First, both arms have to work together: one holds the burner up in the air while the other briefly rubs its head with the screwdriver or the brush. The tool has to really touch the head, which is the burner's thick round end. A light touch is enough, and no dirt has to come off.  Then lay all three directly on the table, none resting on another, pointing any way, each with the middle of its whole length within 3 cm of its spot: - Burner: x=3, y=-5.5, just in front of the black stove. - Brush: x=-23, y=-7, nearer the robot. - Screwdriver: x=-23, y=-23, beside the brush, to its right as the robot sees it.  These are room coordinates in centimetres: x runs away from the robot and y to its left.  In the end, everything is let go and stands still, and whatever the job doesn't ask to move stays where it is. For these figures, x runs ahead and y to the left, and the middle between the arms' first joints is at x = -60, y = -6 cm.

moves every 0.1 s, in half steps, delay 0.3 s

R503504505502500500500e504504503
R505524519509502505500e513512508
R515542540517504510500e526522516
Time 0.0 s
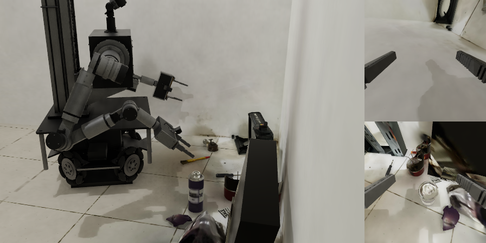C520 R507663596576564511513502401092e387639566 L501656797593535512465594494092e366634819

R522556562522502513500e541532522
R528568585528502514500e553536528
R533576612532500519500e566542534
R534578630529496522500e584544538
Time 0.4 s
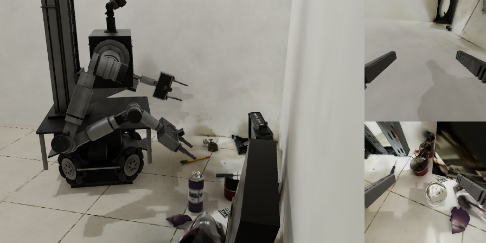C520 R510668602574566516512510401092e392642567 L501656797593535512465594494092e366634819

R534574644525494522500e595540542
R527576653519492523500e601532542
R524576657513490524500e613526544
R522572644505490521500e617516545
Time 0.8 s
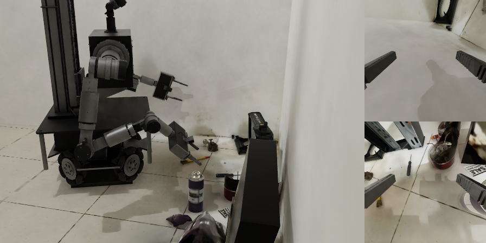C520 R517684627564570531509533406092e407651574 L501656797593535512465594494092e366634819

R521568624497490518500e617504543
R525566598488492514500e617494543
R535562570481494509500e613484542
R545554541477498505500e604476539
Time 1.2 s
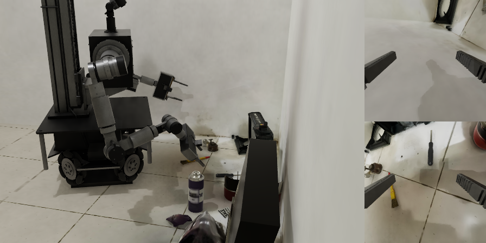C520 R523700658549577540508542409092e431655583 L501656797593535512465594494092e366634819

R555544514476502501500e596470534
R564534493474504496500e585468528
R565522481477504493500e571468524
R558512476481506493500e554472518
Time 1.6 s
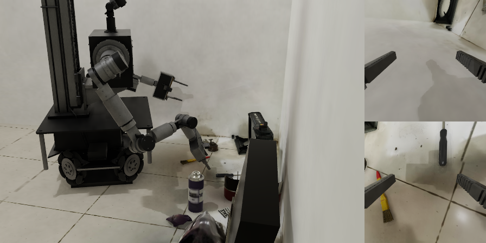C520 R532713671544585530508529405092e455652591 L501656797593535512465594494092e366634819

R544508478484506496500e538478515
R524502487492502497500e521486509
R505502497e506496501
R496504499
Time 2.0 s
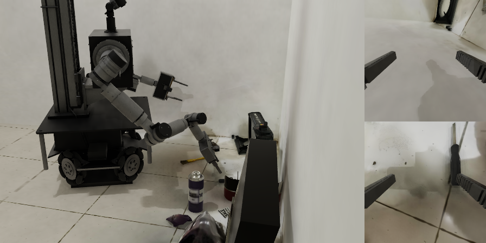C520 R545717667549586514505513401092e469646596 L501656797593535512465594494092e366634819

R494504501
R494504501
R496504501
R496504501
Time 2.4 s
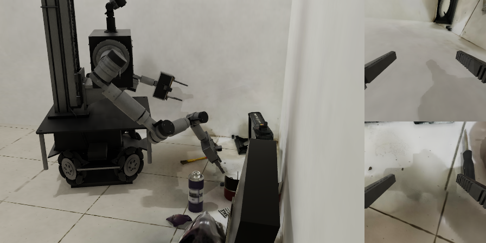C520 R548717666551585512505511401092e471644596 L501656797593535512465594494092e366634819

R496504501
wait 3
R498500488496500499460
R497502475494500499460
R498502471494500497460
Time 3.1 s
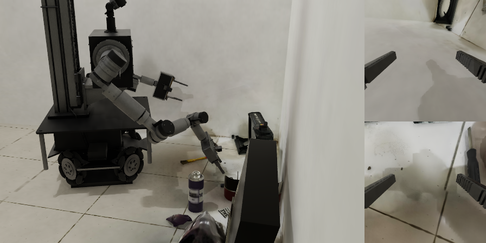C520 R548717666551586511505511401092e471644596 L501656797593535512465594494092e366634819

R498502471492500497472
R498504471492498497485
R498502484496500497494
R499502482496500499500
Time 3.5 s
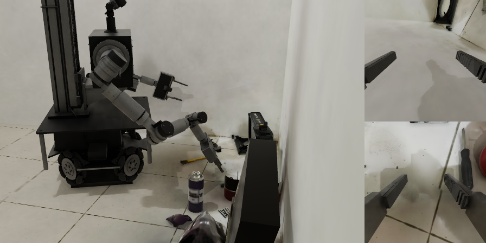C520 R547717662551585509505507400051e471645595 L501656797593535512465594494092e366634819

R499502476494498497500
R498502473
R497502477496500499500
R499504480494500499500e488506496
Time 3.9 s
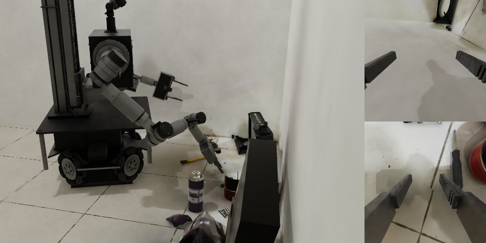C520 R547717658553585506506503400042e470645592 L501656797593535512465594494092e366634819

R499502482494500497500e486508498
R499502482
R499500492
R499502490498500500500
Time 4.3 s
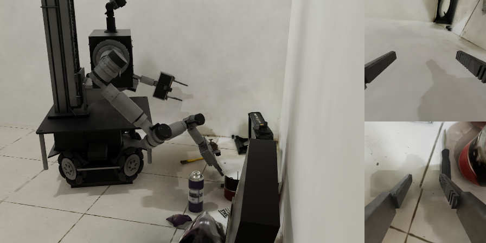C520 R546718653554584503507499400041e468646590 L501656797593535512465594494092e366634819

R500502488496500497500
R500500488
R499500490498500500500
R499502490
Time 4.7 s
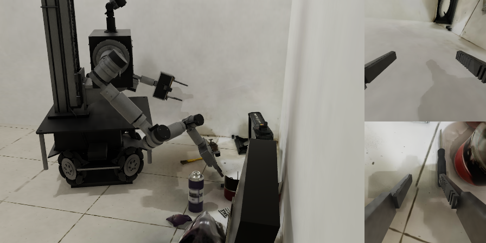C520 R546718650555584501506498400041e467647588 L501656797593535512465594494092e366634819

R499502492498500500500
R499500492
R499500492498498500500
R499502492496500497500
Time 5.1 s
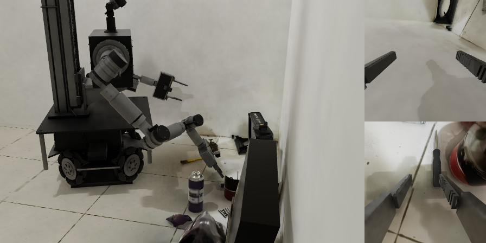C520 R546718648555583500506496400041e467647587 L501656797593535512465594494092e366634819

R499502492
R499500492
R501500492
R501502492498498500500
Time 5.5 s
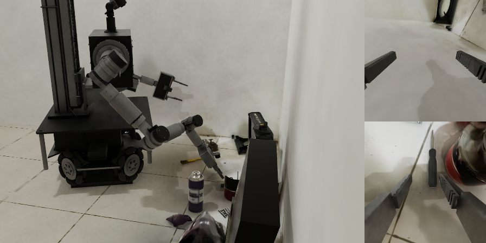C520 R546719646556583499506494400041e466647586 L501656797593535512465594494092e366634819

R499500494
R499500494498500500500e490506503
R499502492e490506503
R497502495
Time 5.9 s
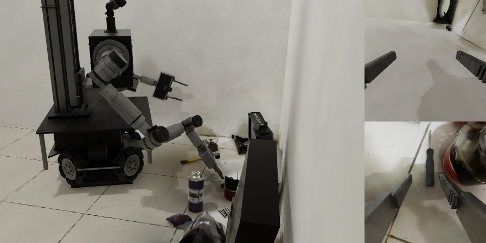C520 R546719645557582498507493400041e466647585 L501656797593535512465594494092e366634819

hold
hold
hold
hold
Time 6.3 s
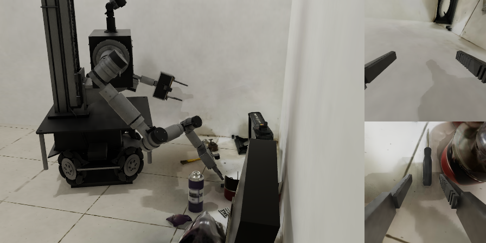C520 R545719643557582497507492401041e465648585 L501656797593535512465594494092e366634819

L502506500e502502500
L506520501499500504500e506506497
L510540501497498510500e515512494
L514558502494498513500e523518493
L520574501494500515500e528522490
L522584501493498519500e536526487
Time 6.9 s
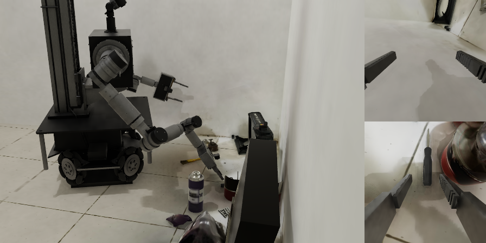C520 R545719643557582497507492401041e465648585 L502659797592537512463593493092e367635819

L525590497491498521500e544528486
L529594492487500522500e549528485
L530598488484500524500e555528483
L531594478483500524500e561528482
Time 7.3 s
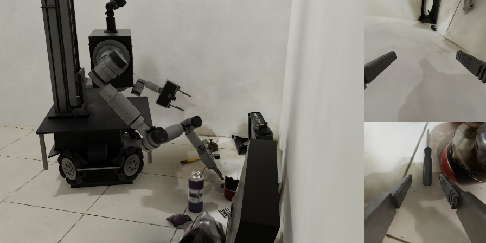C520 R545719643557582497507492401041e465648585 L506676797586550511451587489092e374640817

L534590474483500524500e565524481
L539580467479500521500e569522481
L536572461477502521500e567516483
L537558453477504519500e569512483
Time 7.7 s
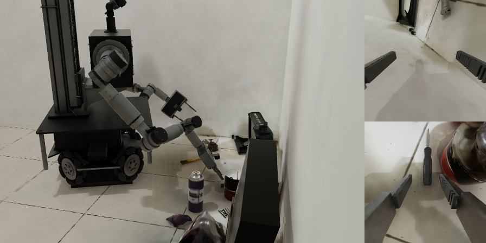C520 R545719643557582497507492401041e465648585 L512698793575566504436574480092e386646813

L538544449475504517500e567510483
L538532447476504515500e565506483
L536524444478504513500e561502484
L534512448481502509500e554500487
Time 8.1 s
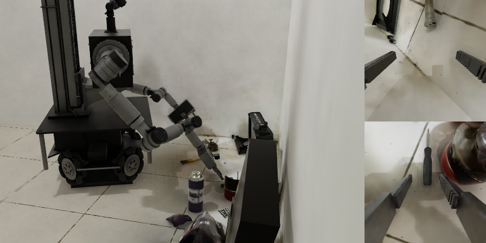C520 R545719643557582497507492401041e465648585 L520714784564577491425559470092e401649809

L529506454481502507500e546498490
L524502461485504506500e536498491
L518498470489502505500e527498494
L512496484494500501500e515498496
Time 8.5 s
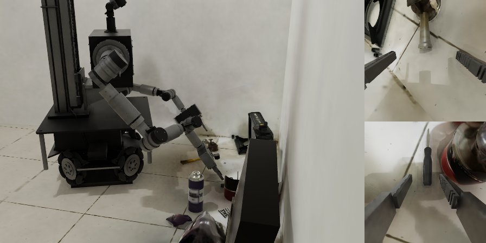C520 R545719643557582497507492401041e465648585 L526718775557580478420547463092e413650806

L505498495e504500499
hold
hold
hold
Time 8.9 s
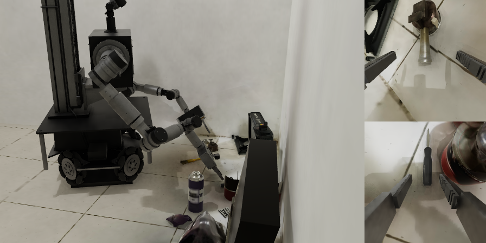C520 R545719643557582497507492401041e465648585 L530719768553579471418541461092e419649805

hold
R506508499 L504504501500500500460
R511516495498502500500 L506508501500500500460
R509516495 L508506501500500500461
R508514497500502500500 L506504499500500500474
R508514497 L506504499500500500487
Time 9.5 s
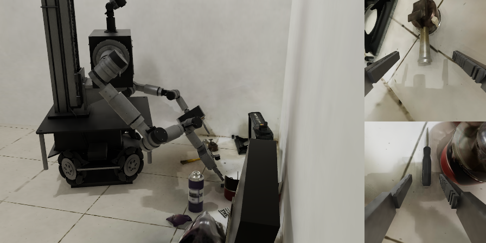C520 R546720642556582496506491401041e465648585 L530719768553579471418541461075e419649805

R506510497500502500500 L506504501
R504508499 L506506503
R504510501 L504510501
R502510500 L504510501
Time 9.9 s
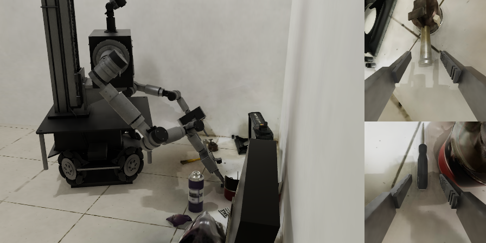C520 R548724641556583495505491401041e465648586 L531721768553579471418541461044e421649804

R502508500 L504508501
R504508499 L504508503
R504508499 L504506503
R502508500 L502506500
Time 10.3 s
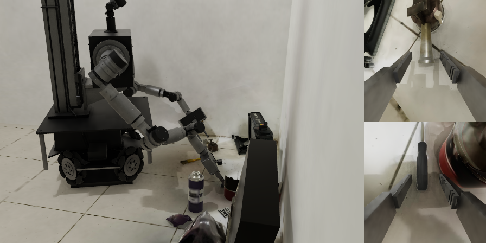C520 R548726640556583495504491401041e465648587 L532723769553579471418541461043e422649804

R502506500 L502506500
R502506500 L502506500
R502506500 L504506501
R502506500 L504506501
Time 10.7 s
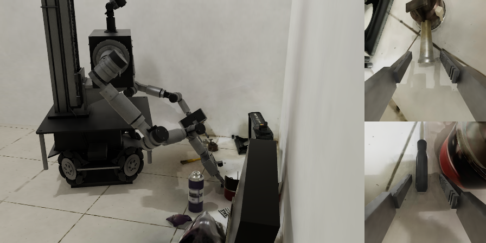C520 R549727640556583495504491401041e465648588 L533724769553579471418541461043e422649804

R502506500 L502506500
R502506500 L502506502
R502506500 L502506502
R502506500 L504506501
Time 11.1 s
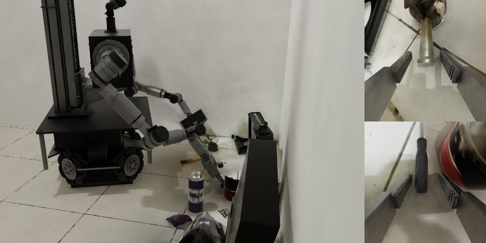C520 R549729640556583495504491401041e466648588 L534725769553579471418541461043e423649803

R502506498 L504506501
hold
Re491504505
Re491504505
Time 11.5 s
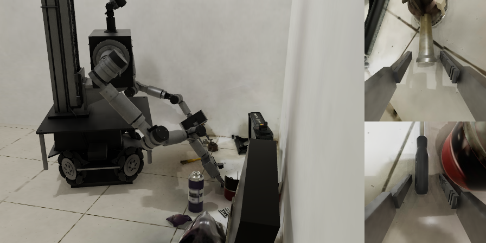C520 R550730640556582495505491401041e466648589 L534727770553579471417541461043e424649803

hold
hold
hold
L500502500
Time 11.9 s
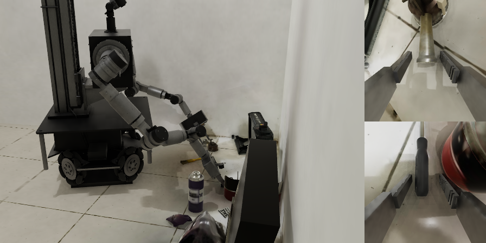C520 R550730640557582495504491401041e465648589 L534727770553579471418541461043e424649803

L498504498
hold
hold
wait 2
R500500500500500500460 L500500500500500500460
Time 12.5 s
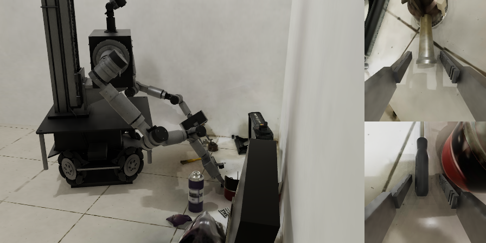C520 R550730640557582495504491401041e465648589 L534727769553579470418541461043e424649803

R500500500500500500460 L500500502500500500460
R500500502500500500471 L500500500500500500468
R500500502500500500482 L500500500500500500470
R500500500500500500482 L500500500500500500470
R500500500500500500482 L500500500500500500470
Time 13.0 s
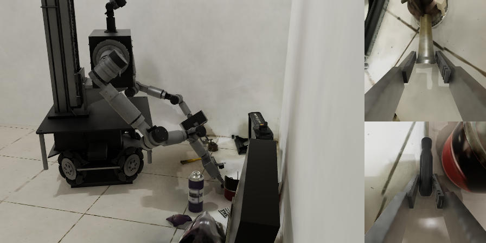C520 R550730640557582495505491401020e465648589 L534727769553579470418541461030e424649803

R500488500 L500488500
R500476500 L502476500
R500474498 L500474502
R500474498 L500472500
R500472500 L500474500
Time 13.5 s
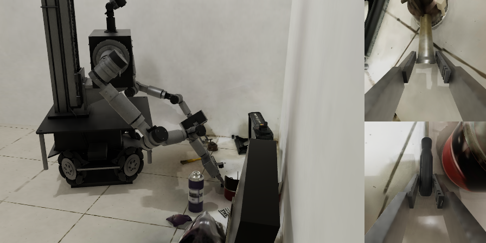C520 R550729641557582495505491401020e465648589 L534726769553580470417540461030e424649803

R500472500 L500474500
R502478500 L500476502
R502490500 L500488502
R500498498
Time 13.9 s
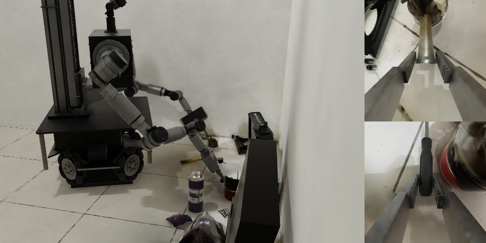C520 R549723642556582495505491401020e465648588 L534720768553579470417540461030e424648804

hold
hold
hold
hold
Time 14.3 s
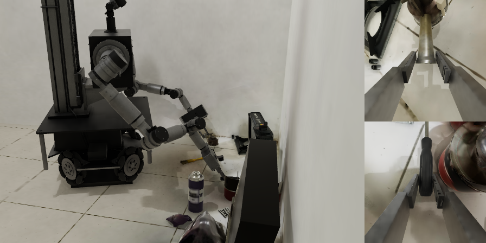C520 R550721642557582495505491401020e466647588 L534718768553579470417541461030e425648804

L510500471498504500490e517498492
L538498400494512501490e563490470
L564484335494522503490e610474449
L573468314500528500490e630456437
L570456344506526497490e620446440
L545466407506518497490e577458458
L519480462503506496490e529482484
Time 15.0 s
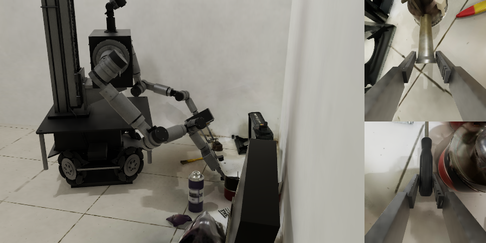C520 R550721641557582495505491401020e466647587 L543717745547580463412538470030e438645798

L505494493
hold
hold
hold
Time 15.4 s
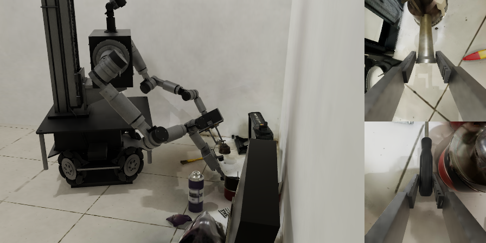C520 R550721641557582495505491401020e466647587 L551711728545580460411540480030e453637790

hold
R489490565506490503490e515494524
R460464698511468508490e547474579
R433438773513452510490e566452618
R439438716507460505490e551454598
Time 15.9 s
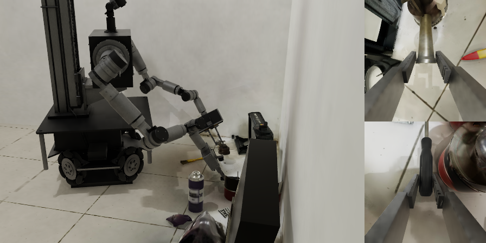C520 R549720643556583496506491401020e467646590 L550712728545580460411540480030e453638791

R472470587502482500490e518478543
R496494514
hold
hold
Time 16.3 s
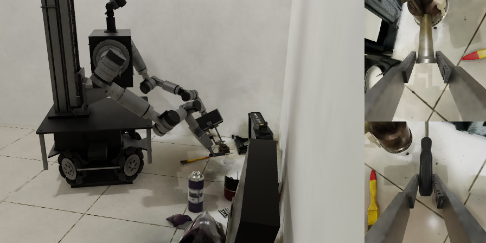C520 R538710687550585517532500405020e476640607 L550712728545580460411540480030e453638791

hold
R493502509
R486506516
R484508516
R481506522e460518529
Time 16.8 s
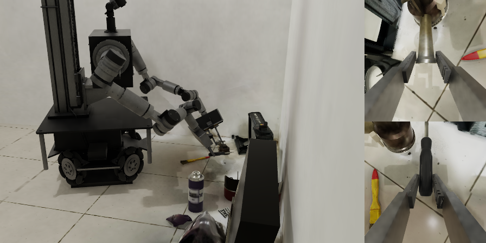C520 R538710687550585516533499406020e476639608 L550712728545580460411540480030e453638791

R483506518e456522528
R498506516
R518500515
R524498514
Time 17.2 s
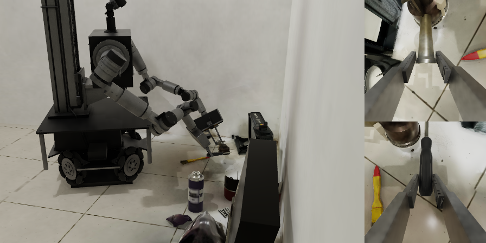C520 R535712690550585516533498406020e472641611 L550712728545580460411540480030e453638791

R503498506e488504512
R484500498e476514501
R478502495
R482500496
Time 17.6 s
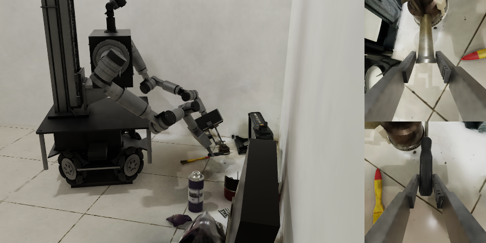C520 R537712692550585516533498405020e471641615 L550712728545580460411540480030e453638791

R484500496
R498500500
R510500503
R509500505
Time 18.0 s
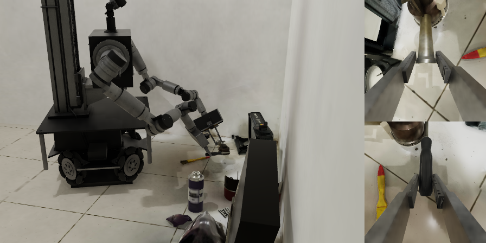C520 R534712692550585516532498405019e468643614 L550712728545580461411540480030e453638791

R509500505
R509500505
R508500503
R508500503e495500509
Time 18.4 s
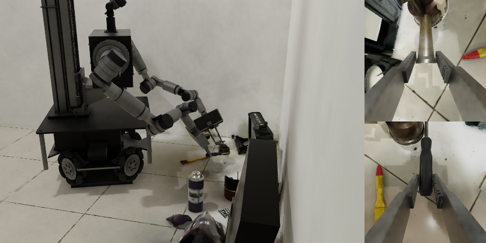C520 R535712691550585515533498405019e468643614 L550712728545580461411540480030e453638791

R508500503e495500509
R505498505
R504500503
R498500500
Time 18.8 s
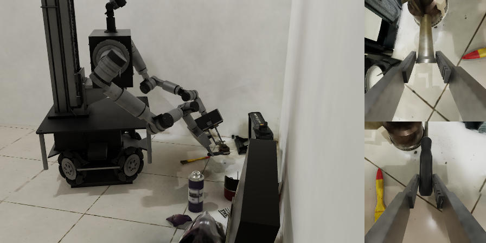C520 R537712692550585516533498405019e468642616 L550712728545580461411540480030e453638791

R494498499
R494500499
R494500499
R492500497
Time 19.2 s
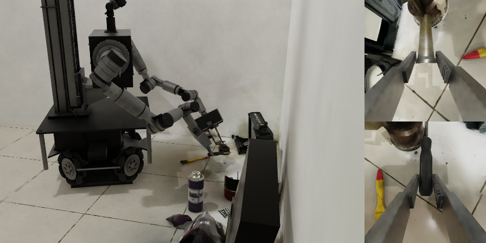C520 R537712693550585516533498405019e468642616 L550712728545580461411540480030e453638791

R492500497
R494500499
R496500499
hold
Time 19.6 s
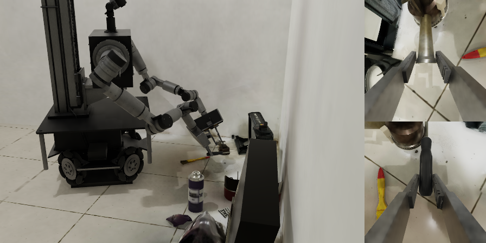C520 R536712692550585516532498405019e467643616 L550712728545580461411540480030e453638791

hold
hold
hold
R501504494e501502492
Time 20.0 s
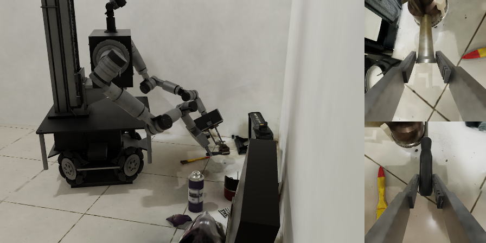C520 R535712692550585516532499405019e467643614 L550712728545580461411540480030e453638791

R502512474500492500490e501510464
R501522448500484498490e500520427
R495532423500480498490e496522396
R479538402500474498490e488520371
R459538391498470498490e478512357
R435536388498468500490e468500352
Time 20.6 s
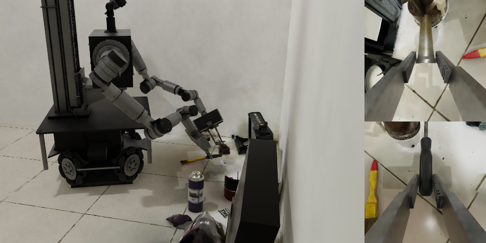C520 R534715686549584521541499409019e466645604 L550712728545580461411541480030e453638791

R419530386498470502490e462488355
R409522398497472504490e460478371
R411514415497474506490e460474393
R424506437499482506490e467474421
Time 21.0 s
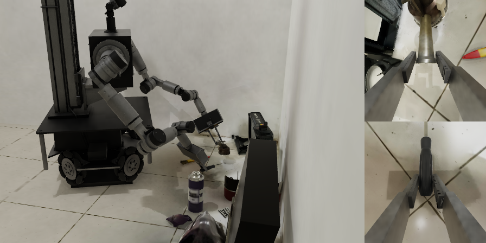C520 R523722664544584532562497421020e462647575 L550712728545580461411541480030e453638791

R453502461499490504490e480482453
R484502482e493492481
hold
hold
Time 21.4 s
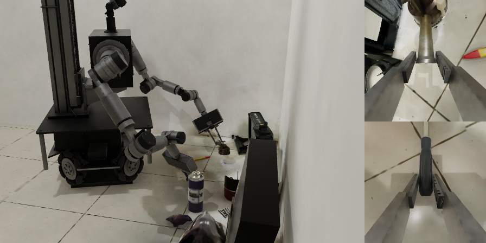C520 R506724648535586537574499433020e454643555 L550712728545580461411541480030e453638791

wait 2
L500502500e502498500
L502508498500494502490e505498495
L506516497501488504490e508496485
L509524495501484504490e511496479
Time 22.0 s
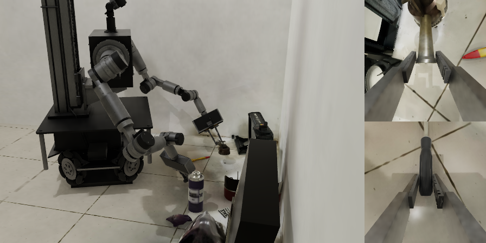C520 R504725647534586538575499434020e453642553 L550712728545580461411541480030e453638790

L509526493501482504490e512494473
L511526491503480505490e514492470
L516524488502478502490e517490466
L516522486502478500490e515490466
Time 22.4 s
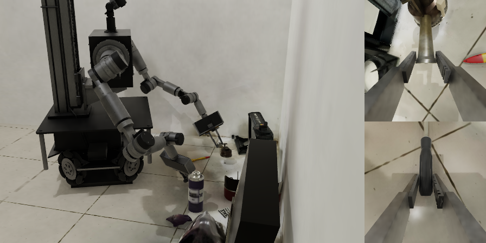C520 R504725647534586538575499434020e453642553 L551716727546582466412538471030e454637787

L516518484502478498490e515490464
L518512484501480496490e513490465
L519506482499482494490e513488467
L519502480499484494490e513488467
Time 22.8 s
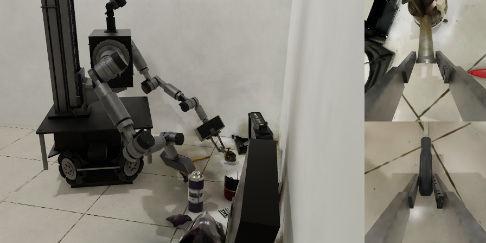C520 R504725647534586538575499434020e453642553 L554721725550583475418537456030e458635780

L516502484499488496490e510488469
L514498486499490496490e507490477
L510496487499494496490e506494485
L505498495e503496492
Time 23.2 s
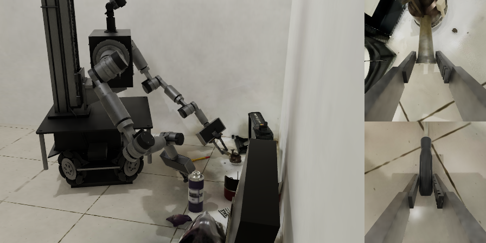C520 R504725647534586538575499434020e453642553 L558723721556581482426539445030e460633773

Le501498496
hold
hold
hold
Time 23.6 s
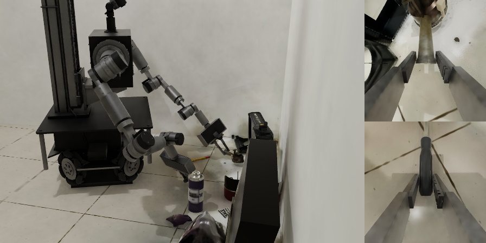C520 R504725647534586538575499434020e453642553 L560722719559579483429540442030e461631770

hold
R500504500 L500506500
R500508500 L500508500
R500508500e472514510 L500508500
R500506500e464518513 L500508498e485512480
R496510501 L500506498e481514477
R498508502 L498508498
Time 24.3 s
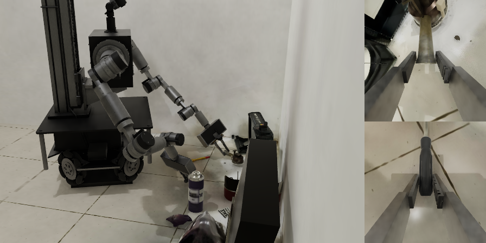C520 R505725646534586537575499434019e453642553 L560723719559579484429541443030e461632769

R500506500 L498508498
R500508500e477510509 L498508500
R500508500e474512511 L500506500
R496508499 L500506500e492504483
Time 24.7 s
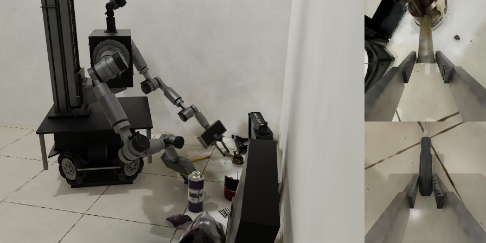C520 R505727646534586537575499434019e449645554 L560725719559579484429541443030e459633765

R498506500 L500506500e492504483
R500506500 L498508500
R500508502 L500506498
R500504502 L500504498
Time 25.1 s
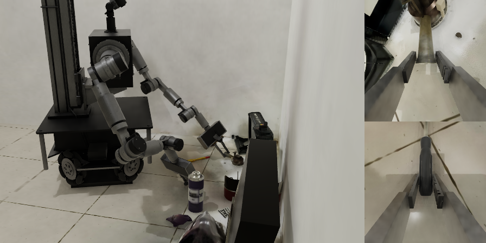C520 R504729646534586537575499434019e446646556 L561726719559579484429541443030e459633763

Re490504503
Re490504503
hold
hold
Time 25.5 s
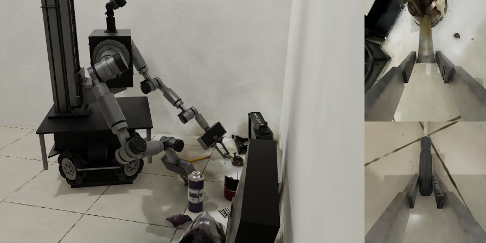C520 R505729646534586537575499434019e446646556 L560727719559579483429540442030e459633762

hold
R500500498500500500524 L500500500500498500516
R500500498500500500524 L502500500500498500516
R500500500500500500518 L500500500500500500512
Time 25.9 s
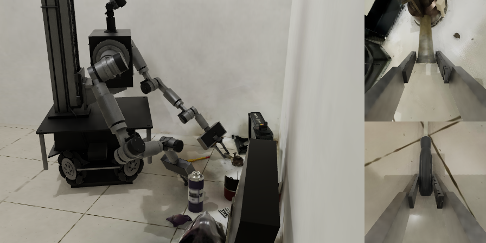C520 R505729646534586538575499434019e445647556 L560727719559579483429540442030e459633762

R500500500500500500505
hold
hold
hold
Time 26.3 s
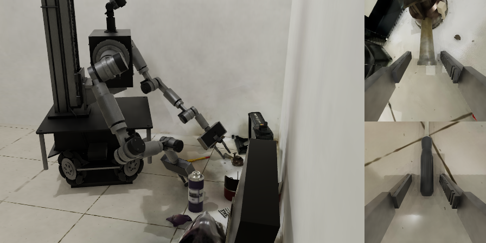C520 R505729646534586538575499434042e445647556 L561726718559579483429541442045e459632762

R500488500 L496488497
R500476500 L493478495
R500484500e498498498 L497486494e487514504
Re498500500 Le489508492
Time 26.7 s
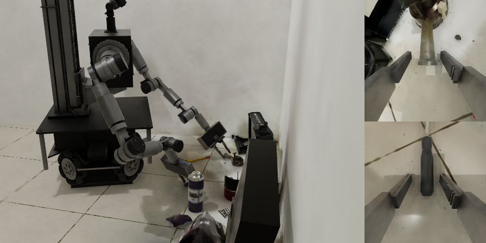C520 R505729646534586537575499434042e445647556 L561726718559579483430541442045e458633762

R500488500 L494488497
R500490500e500498498 L495488495e488512502
Re500500498 L496502501e491506493
Re500500498 Le491504489
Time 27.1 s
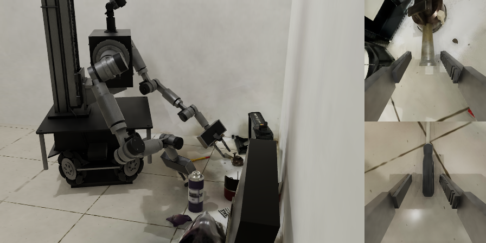C520 R504726647534586538575499434042e445647556 L560723718559579483430541442045e456635763

R500488500 L497488495
R500488500e501498496 L497490495e488510496
R500496500e500500498 Le490506488
Re498500498 Le496502499
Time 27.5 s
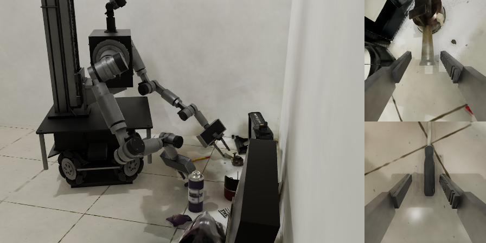C520 R504725647534586538576499434042e445647556 L560722717559579484430541442045e454637762

Re498500500 Le496502499
Re500500500 Le499502504
Re500500498 Le498502502
Re500500500 Le497502504
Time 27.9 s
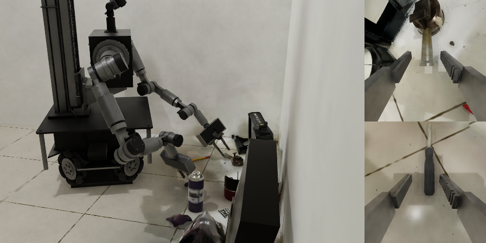C520 R504724647534586538575499434042e445646556 L559721717559579484430541442045e453637761

Re498500500 Le496502499
Re500500500 Le498502502
Re500500498 Le496502501
Re500500500 Le499502504
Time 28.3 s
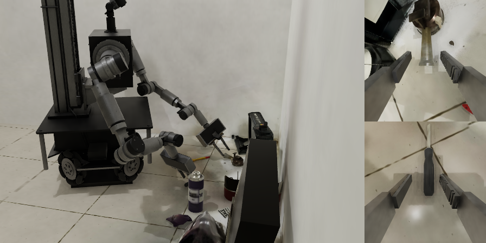C520 R504724647534586538575499434042e445646556 L559721717559579484430541442045e453637761

Re500500500 Le496502501
Re500500500 Le498502502
Re500500500 Le496502499
Re500500500 Le499502504
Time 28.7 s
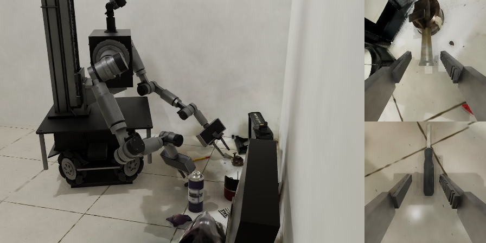C520 R504724647534586538575499434042e445646556 L559721717559579484430541442045e453637761

Re500500500 Le498502502
Re500500500 Le498502502
Re500500500 Le496502499
Re500500500 Le499502504
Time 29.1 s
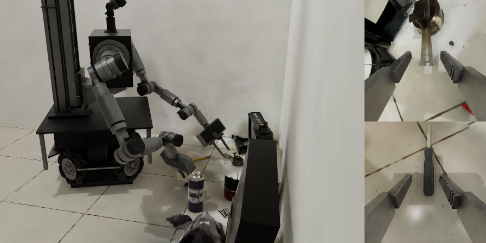C520 R504724647534586538575499434042e445646556 L559721717559579484430541442045e453637761

Re500500500 Le498502502
Re500500500 Le497502504
Re500500500 Le496502499
Re500500500 Le497502504
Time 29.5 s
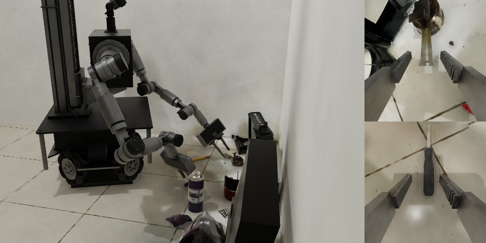C520 R504724647534586538575499434042e445646556 L559721717559579484430541442045e453637761

Re500500500 Le496502499
Re500500498 Le497502504
hold
hold
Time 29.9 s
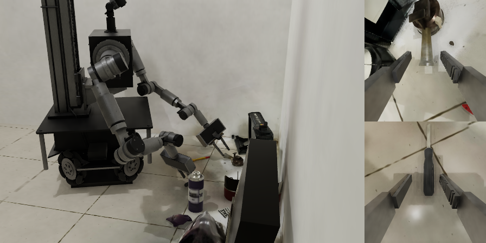C520 R504724647534586538575499434042e445646556 L559721717559579484430541442045e453637761

hold
hold
L498500500500498500500e498502502
L496500499495492503500e499500504
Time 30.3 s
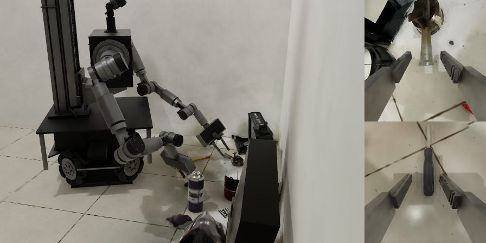C520 R504724647534586538575499434042e445646556 L559721717559579484429541442045e453637761

L492498499489486509500e503498505
L488498498486478512500e505498507
L484498498484472514500e509494507
L478498497481468518500e509494509
L471500494479464521500e513492508
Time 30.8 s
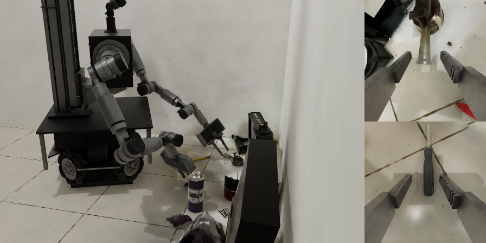C520 R504724647534586538575499434042e445646556 L558721717557581484433534434045e453637761

L465500491476460525500e513490508
L457500490478458527500e515488508
L449500489480456529500e515488508
L443500488481456532500e515488508
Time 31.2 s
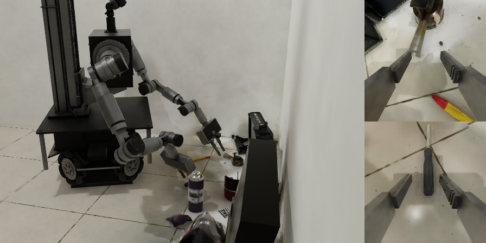C520 R504724647534586538575499434042e445646556 L552721716549586485449513415045e456636763

L437500487485456532500e517486508
L431500488489456533500e517486508
L428498492492458531500e513488510
L426496496496460532500e513490510
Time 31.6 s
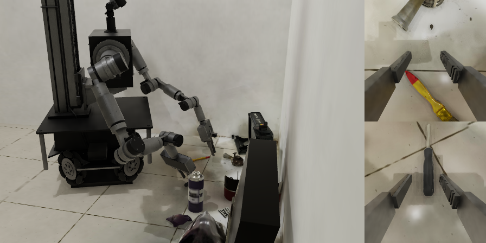C520 R504724647534586538575499434042e445646556 L540721713533593485481491402045e459633765

L425496500500464530500e513488508
L429494500500466526500e511490510
L435496501503470525500e509492507
L445496504505474521500e510490503
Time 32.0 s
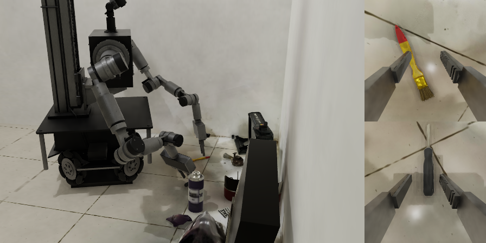C520 R504724647534586538575499434042e445646556 L526721711516598487512485402045e461631767

L455494506506480517500e507494505
L467494505504486513500e503496505
L481496503501492506500e501498504
L494500501e499500504
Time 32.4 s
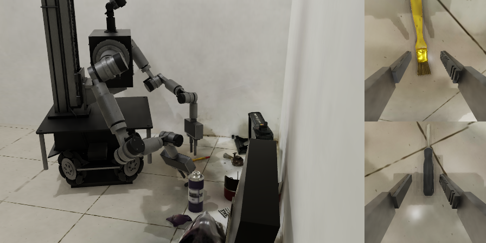C520 R504724647534586538575499434042e445646556 L511720712499600490539492408045e464628768

hold
hold
hold
hold
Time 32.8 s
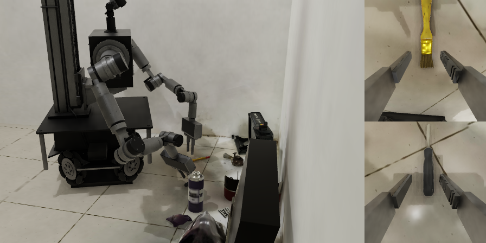C520 R504724647534586538575499434042e445646556 L508719712495599491543494410045e464628769

L498510500503500496500
L498518498503500494500
L501518496503498496500
L501516496503498496500e473524474
L499516496503500496500e467530473
L494512497
L498510498
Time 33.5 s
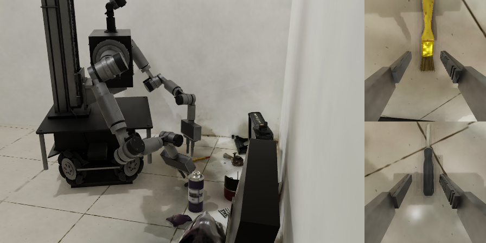C520 R504724647534586538575499434042e445646556 L508722712498600493544495410045e463629767

L500512500
L500510498
L500510498
L500510498
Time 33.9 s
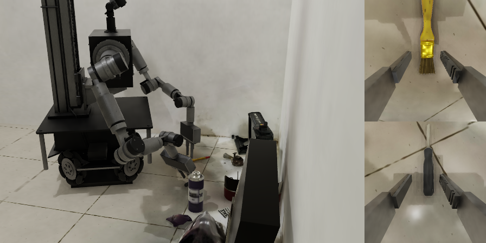C520 R504724647534586538575499434042e445646556 L507724711499600494544495410045e459633764

L500508500
L500508500
L500508498
L500508500
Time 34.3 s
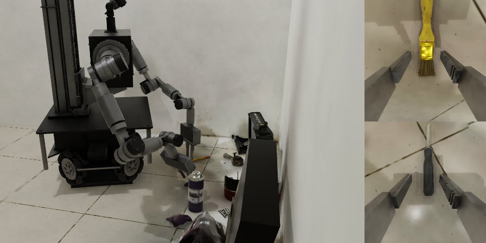C520 R504724647534586538575499434042e445646556 L507727711499600494544495410045e459632763

L500508500
L500508500e478514481
L500508498e475516476
L496510497
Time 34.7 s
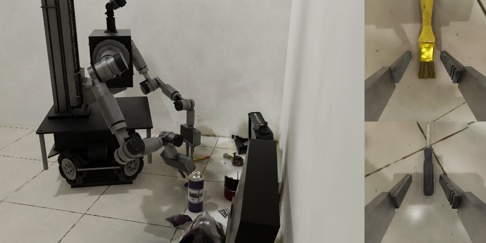C520 R504724647534586538575499434042e445646556 L507729711499600494544495410045e459633762

L498508498
L500506500
Le489508492
Le489508492
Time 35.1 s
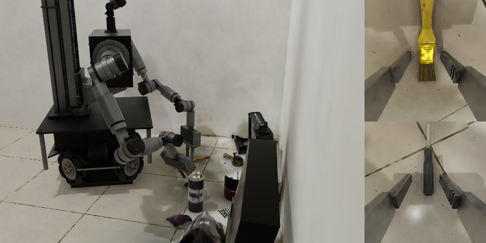C520 R504724647534586538575499434042e445646556 L507730711499600494544495410045e456634759

hold
hold
hold
L500500500500500498460
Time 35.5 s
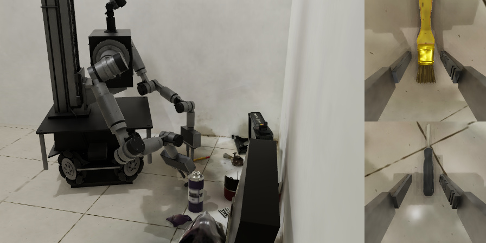C520 R504724647534586538575499434042e445646556 L508731711499600494544495410045e455635757

L500498500500500498460
L500500502500500500466
L500500500500500500477
L500500498500500500477
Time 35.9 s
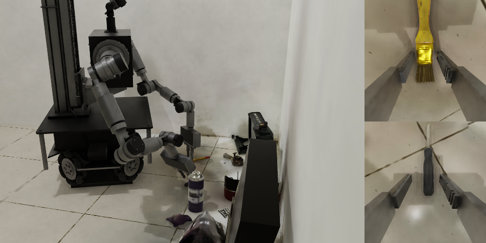C520 R504724647534586538575499434042e445646556 L508731710500600494544494410029e455635757

L500500500500500500477
L501488496
L501478490499500504490
L502476488
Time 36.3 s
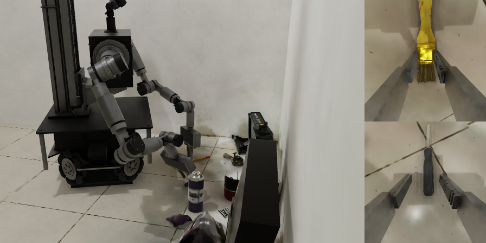C520 R504724647534586538575499434042e445646556 L507731710500600494544495410023e455635757

L504474488500500502490
L502474488501500504490
L501480490
L501490494
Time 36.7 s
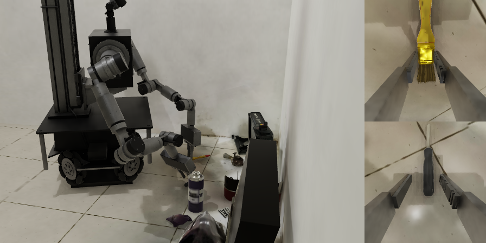C520 R504724647534586538575499434042e445646556 L508727709498600494543496410023e456633756

L500498498
hold
hold
L493500489500502500490
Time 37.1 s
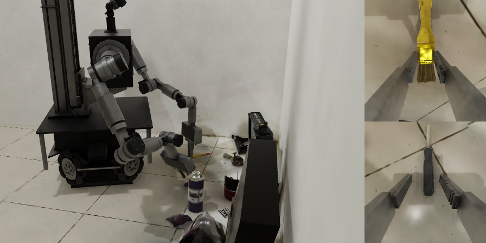C520 R504724647534586538575499434042e445646556 L508724708497600495543497410023e457632754

L487500480498504500490
L485500478498506498490
L483502477
L483502477500504498490
L483500477500506498490
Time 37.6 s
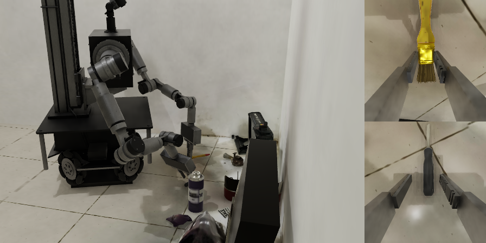C520 R504724647534586538575499434042e445646556 L506723705497600494542496409023e456632753

L485500480e481508477
L486504482500504500490e479506477
L486508482500506498490
L488508484
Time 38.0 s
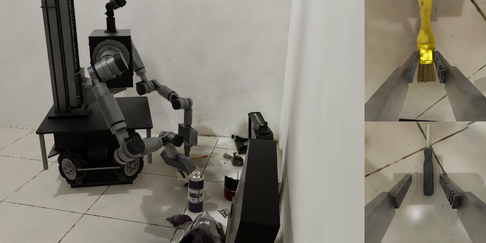C520 R504724647534586538575499434042e445646556 L503723700498600494539495408023e454633751

L490508484
L492506487500502500490
L491506489500504500490
L493506489
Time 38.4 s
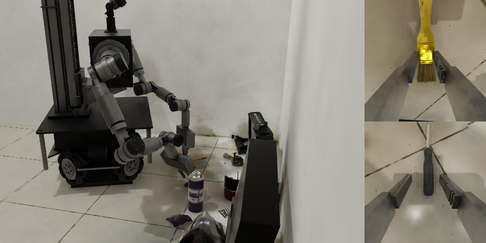C520 R504724647534586538575499434042e445646556 L500725696498600494536495407023e451634748

L493504489498502498490
L493504491e485506490
L495504493500502500490e490502486
L497504494
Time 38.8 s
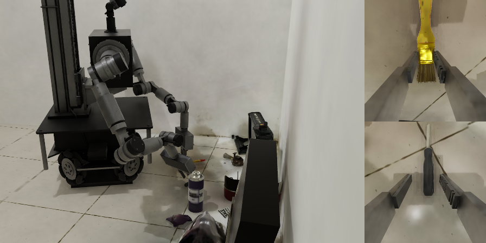C520 R504724647534586538575499434042e445646556 L498726694499600494534495406023e450634746

L497502494
L498504498
L500508500
L500508500
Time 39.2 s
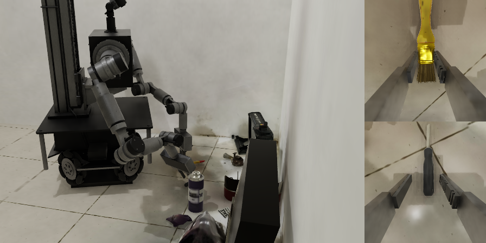C520 R504724647534586538575499434042e445646556 L497727693499600494533495406023e449635744

L500508498
L500508498
L500506500
L500508500
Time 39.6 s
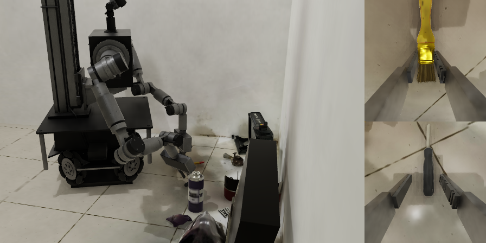C520 R504724647534586538575499434042e445646556 L497729692499600494533495406023e448634744

L500508500
L500504500
L502502498
hold
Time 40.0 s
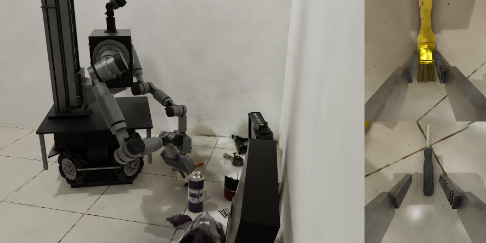C520 R504724647534586538575499434042e445646556 L496731692499600494533495406023e449634743

hold
hold
hold
L500500500500502500522
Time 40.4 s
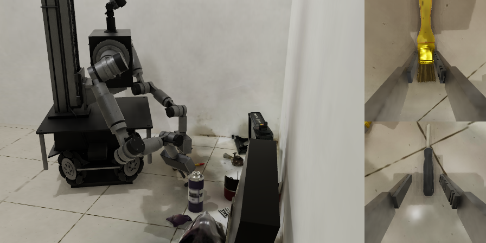C520 R504724647534586538575499434042e445646556 L497731692499600494533495406023e449634743

L498500500500502500522
L500500500500500500517
hold
hold
hold
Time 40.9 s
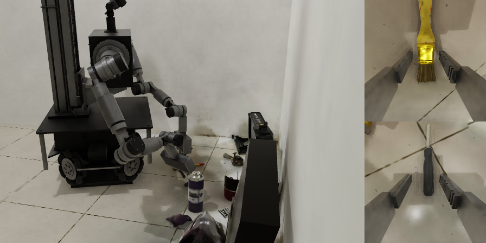C520 R504724647534586538575499434042e445646556 L497731692499600494533495406042e449634743

hold
L502488498
L504476499
L504474499
L504474499
L505474497
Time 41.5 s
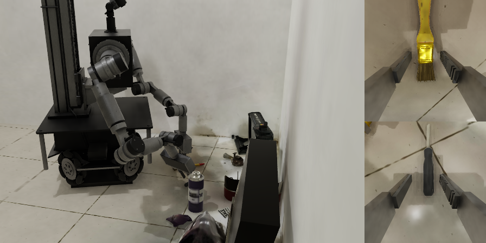C520 R504724647534586538575499434042e445646556 L497729692499600494533494406044e449634743

L505474497
L506474497
L506476499
L502486498
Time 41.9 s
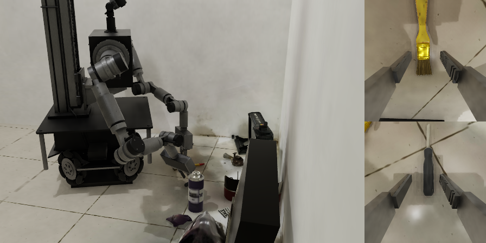C520 R504724647534586538575499434042e445646556 L498723691499600494532495406044e449634744

hold
hold
hold
hold
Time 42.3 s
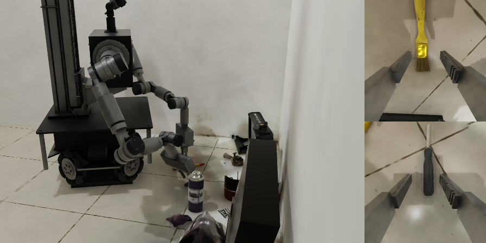C520 R504724647534586538575499434042e445646556 L499720691500600494532495406044e450633744

hold
hold
hold
hold
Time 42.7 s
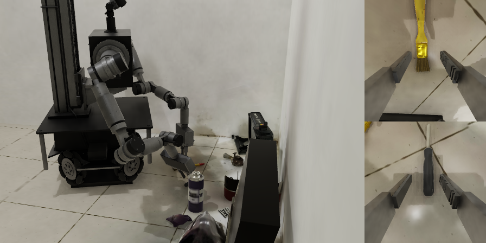C520 R504724647534586538575499434042e445646556 L499720691500600494532495406044e450633744

hold
hold
hold
hold
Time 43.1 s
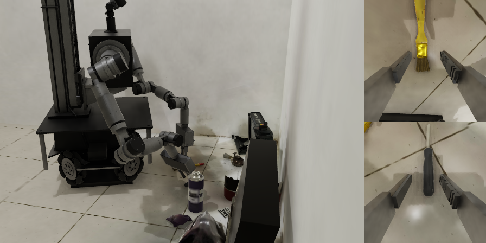C520 R504724647534586538575499434042e445646556 L499720691500600494532495406044e450633744

hold
hold
hold
hold
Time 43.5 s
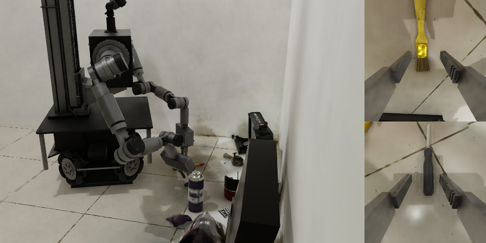C520 R504724647534586538575499434042e445646556 L499720691500600494532495406044e450633744

done
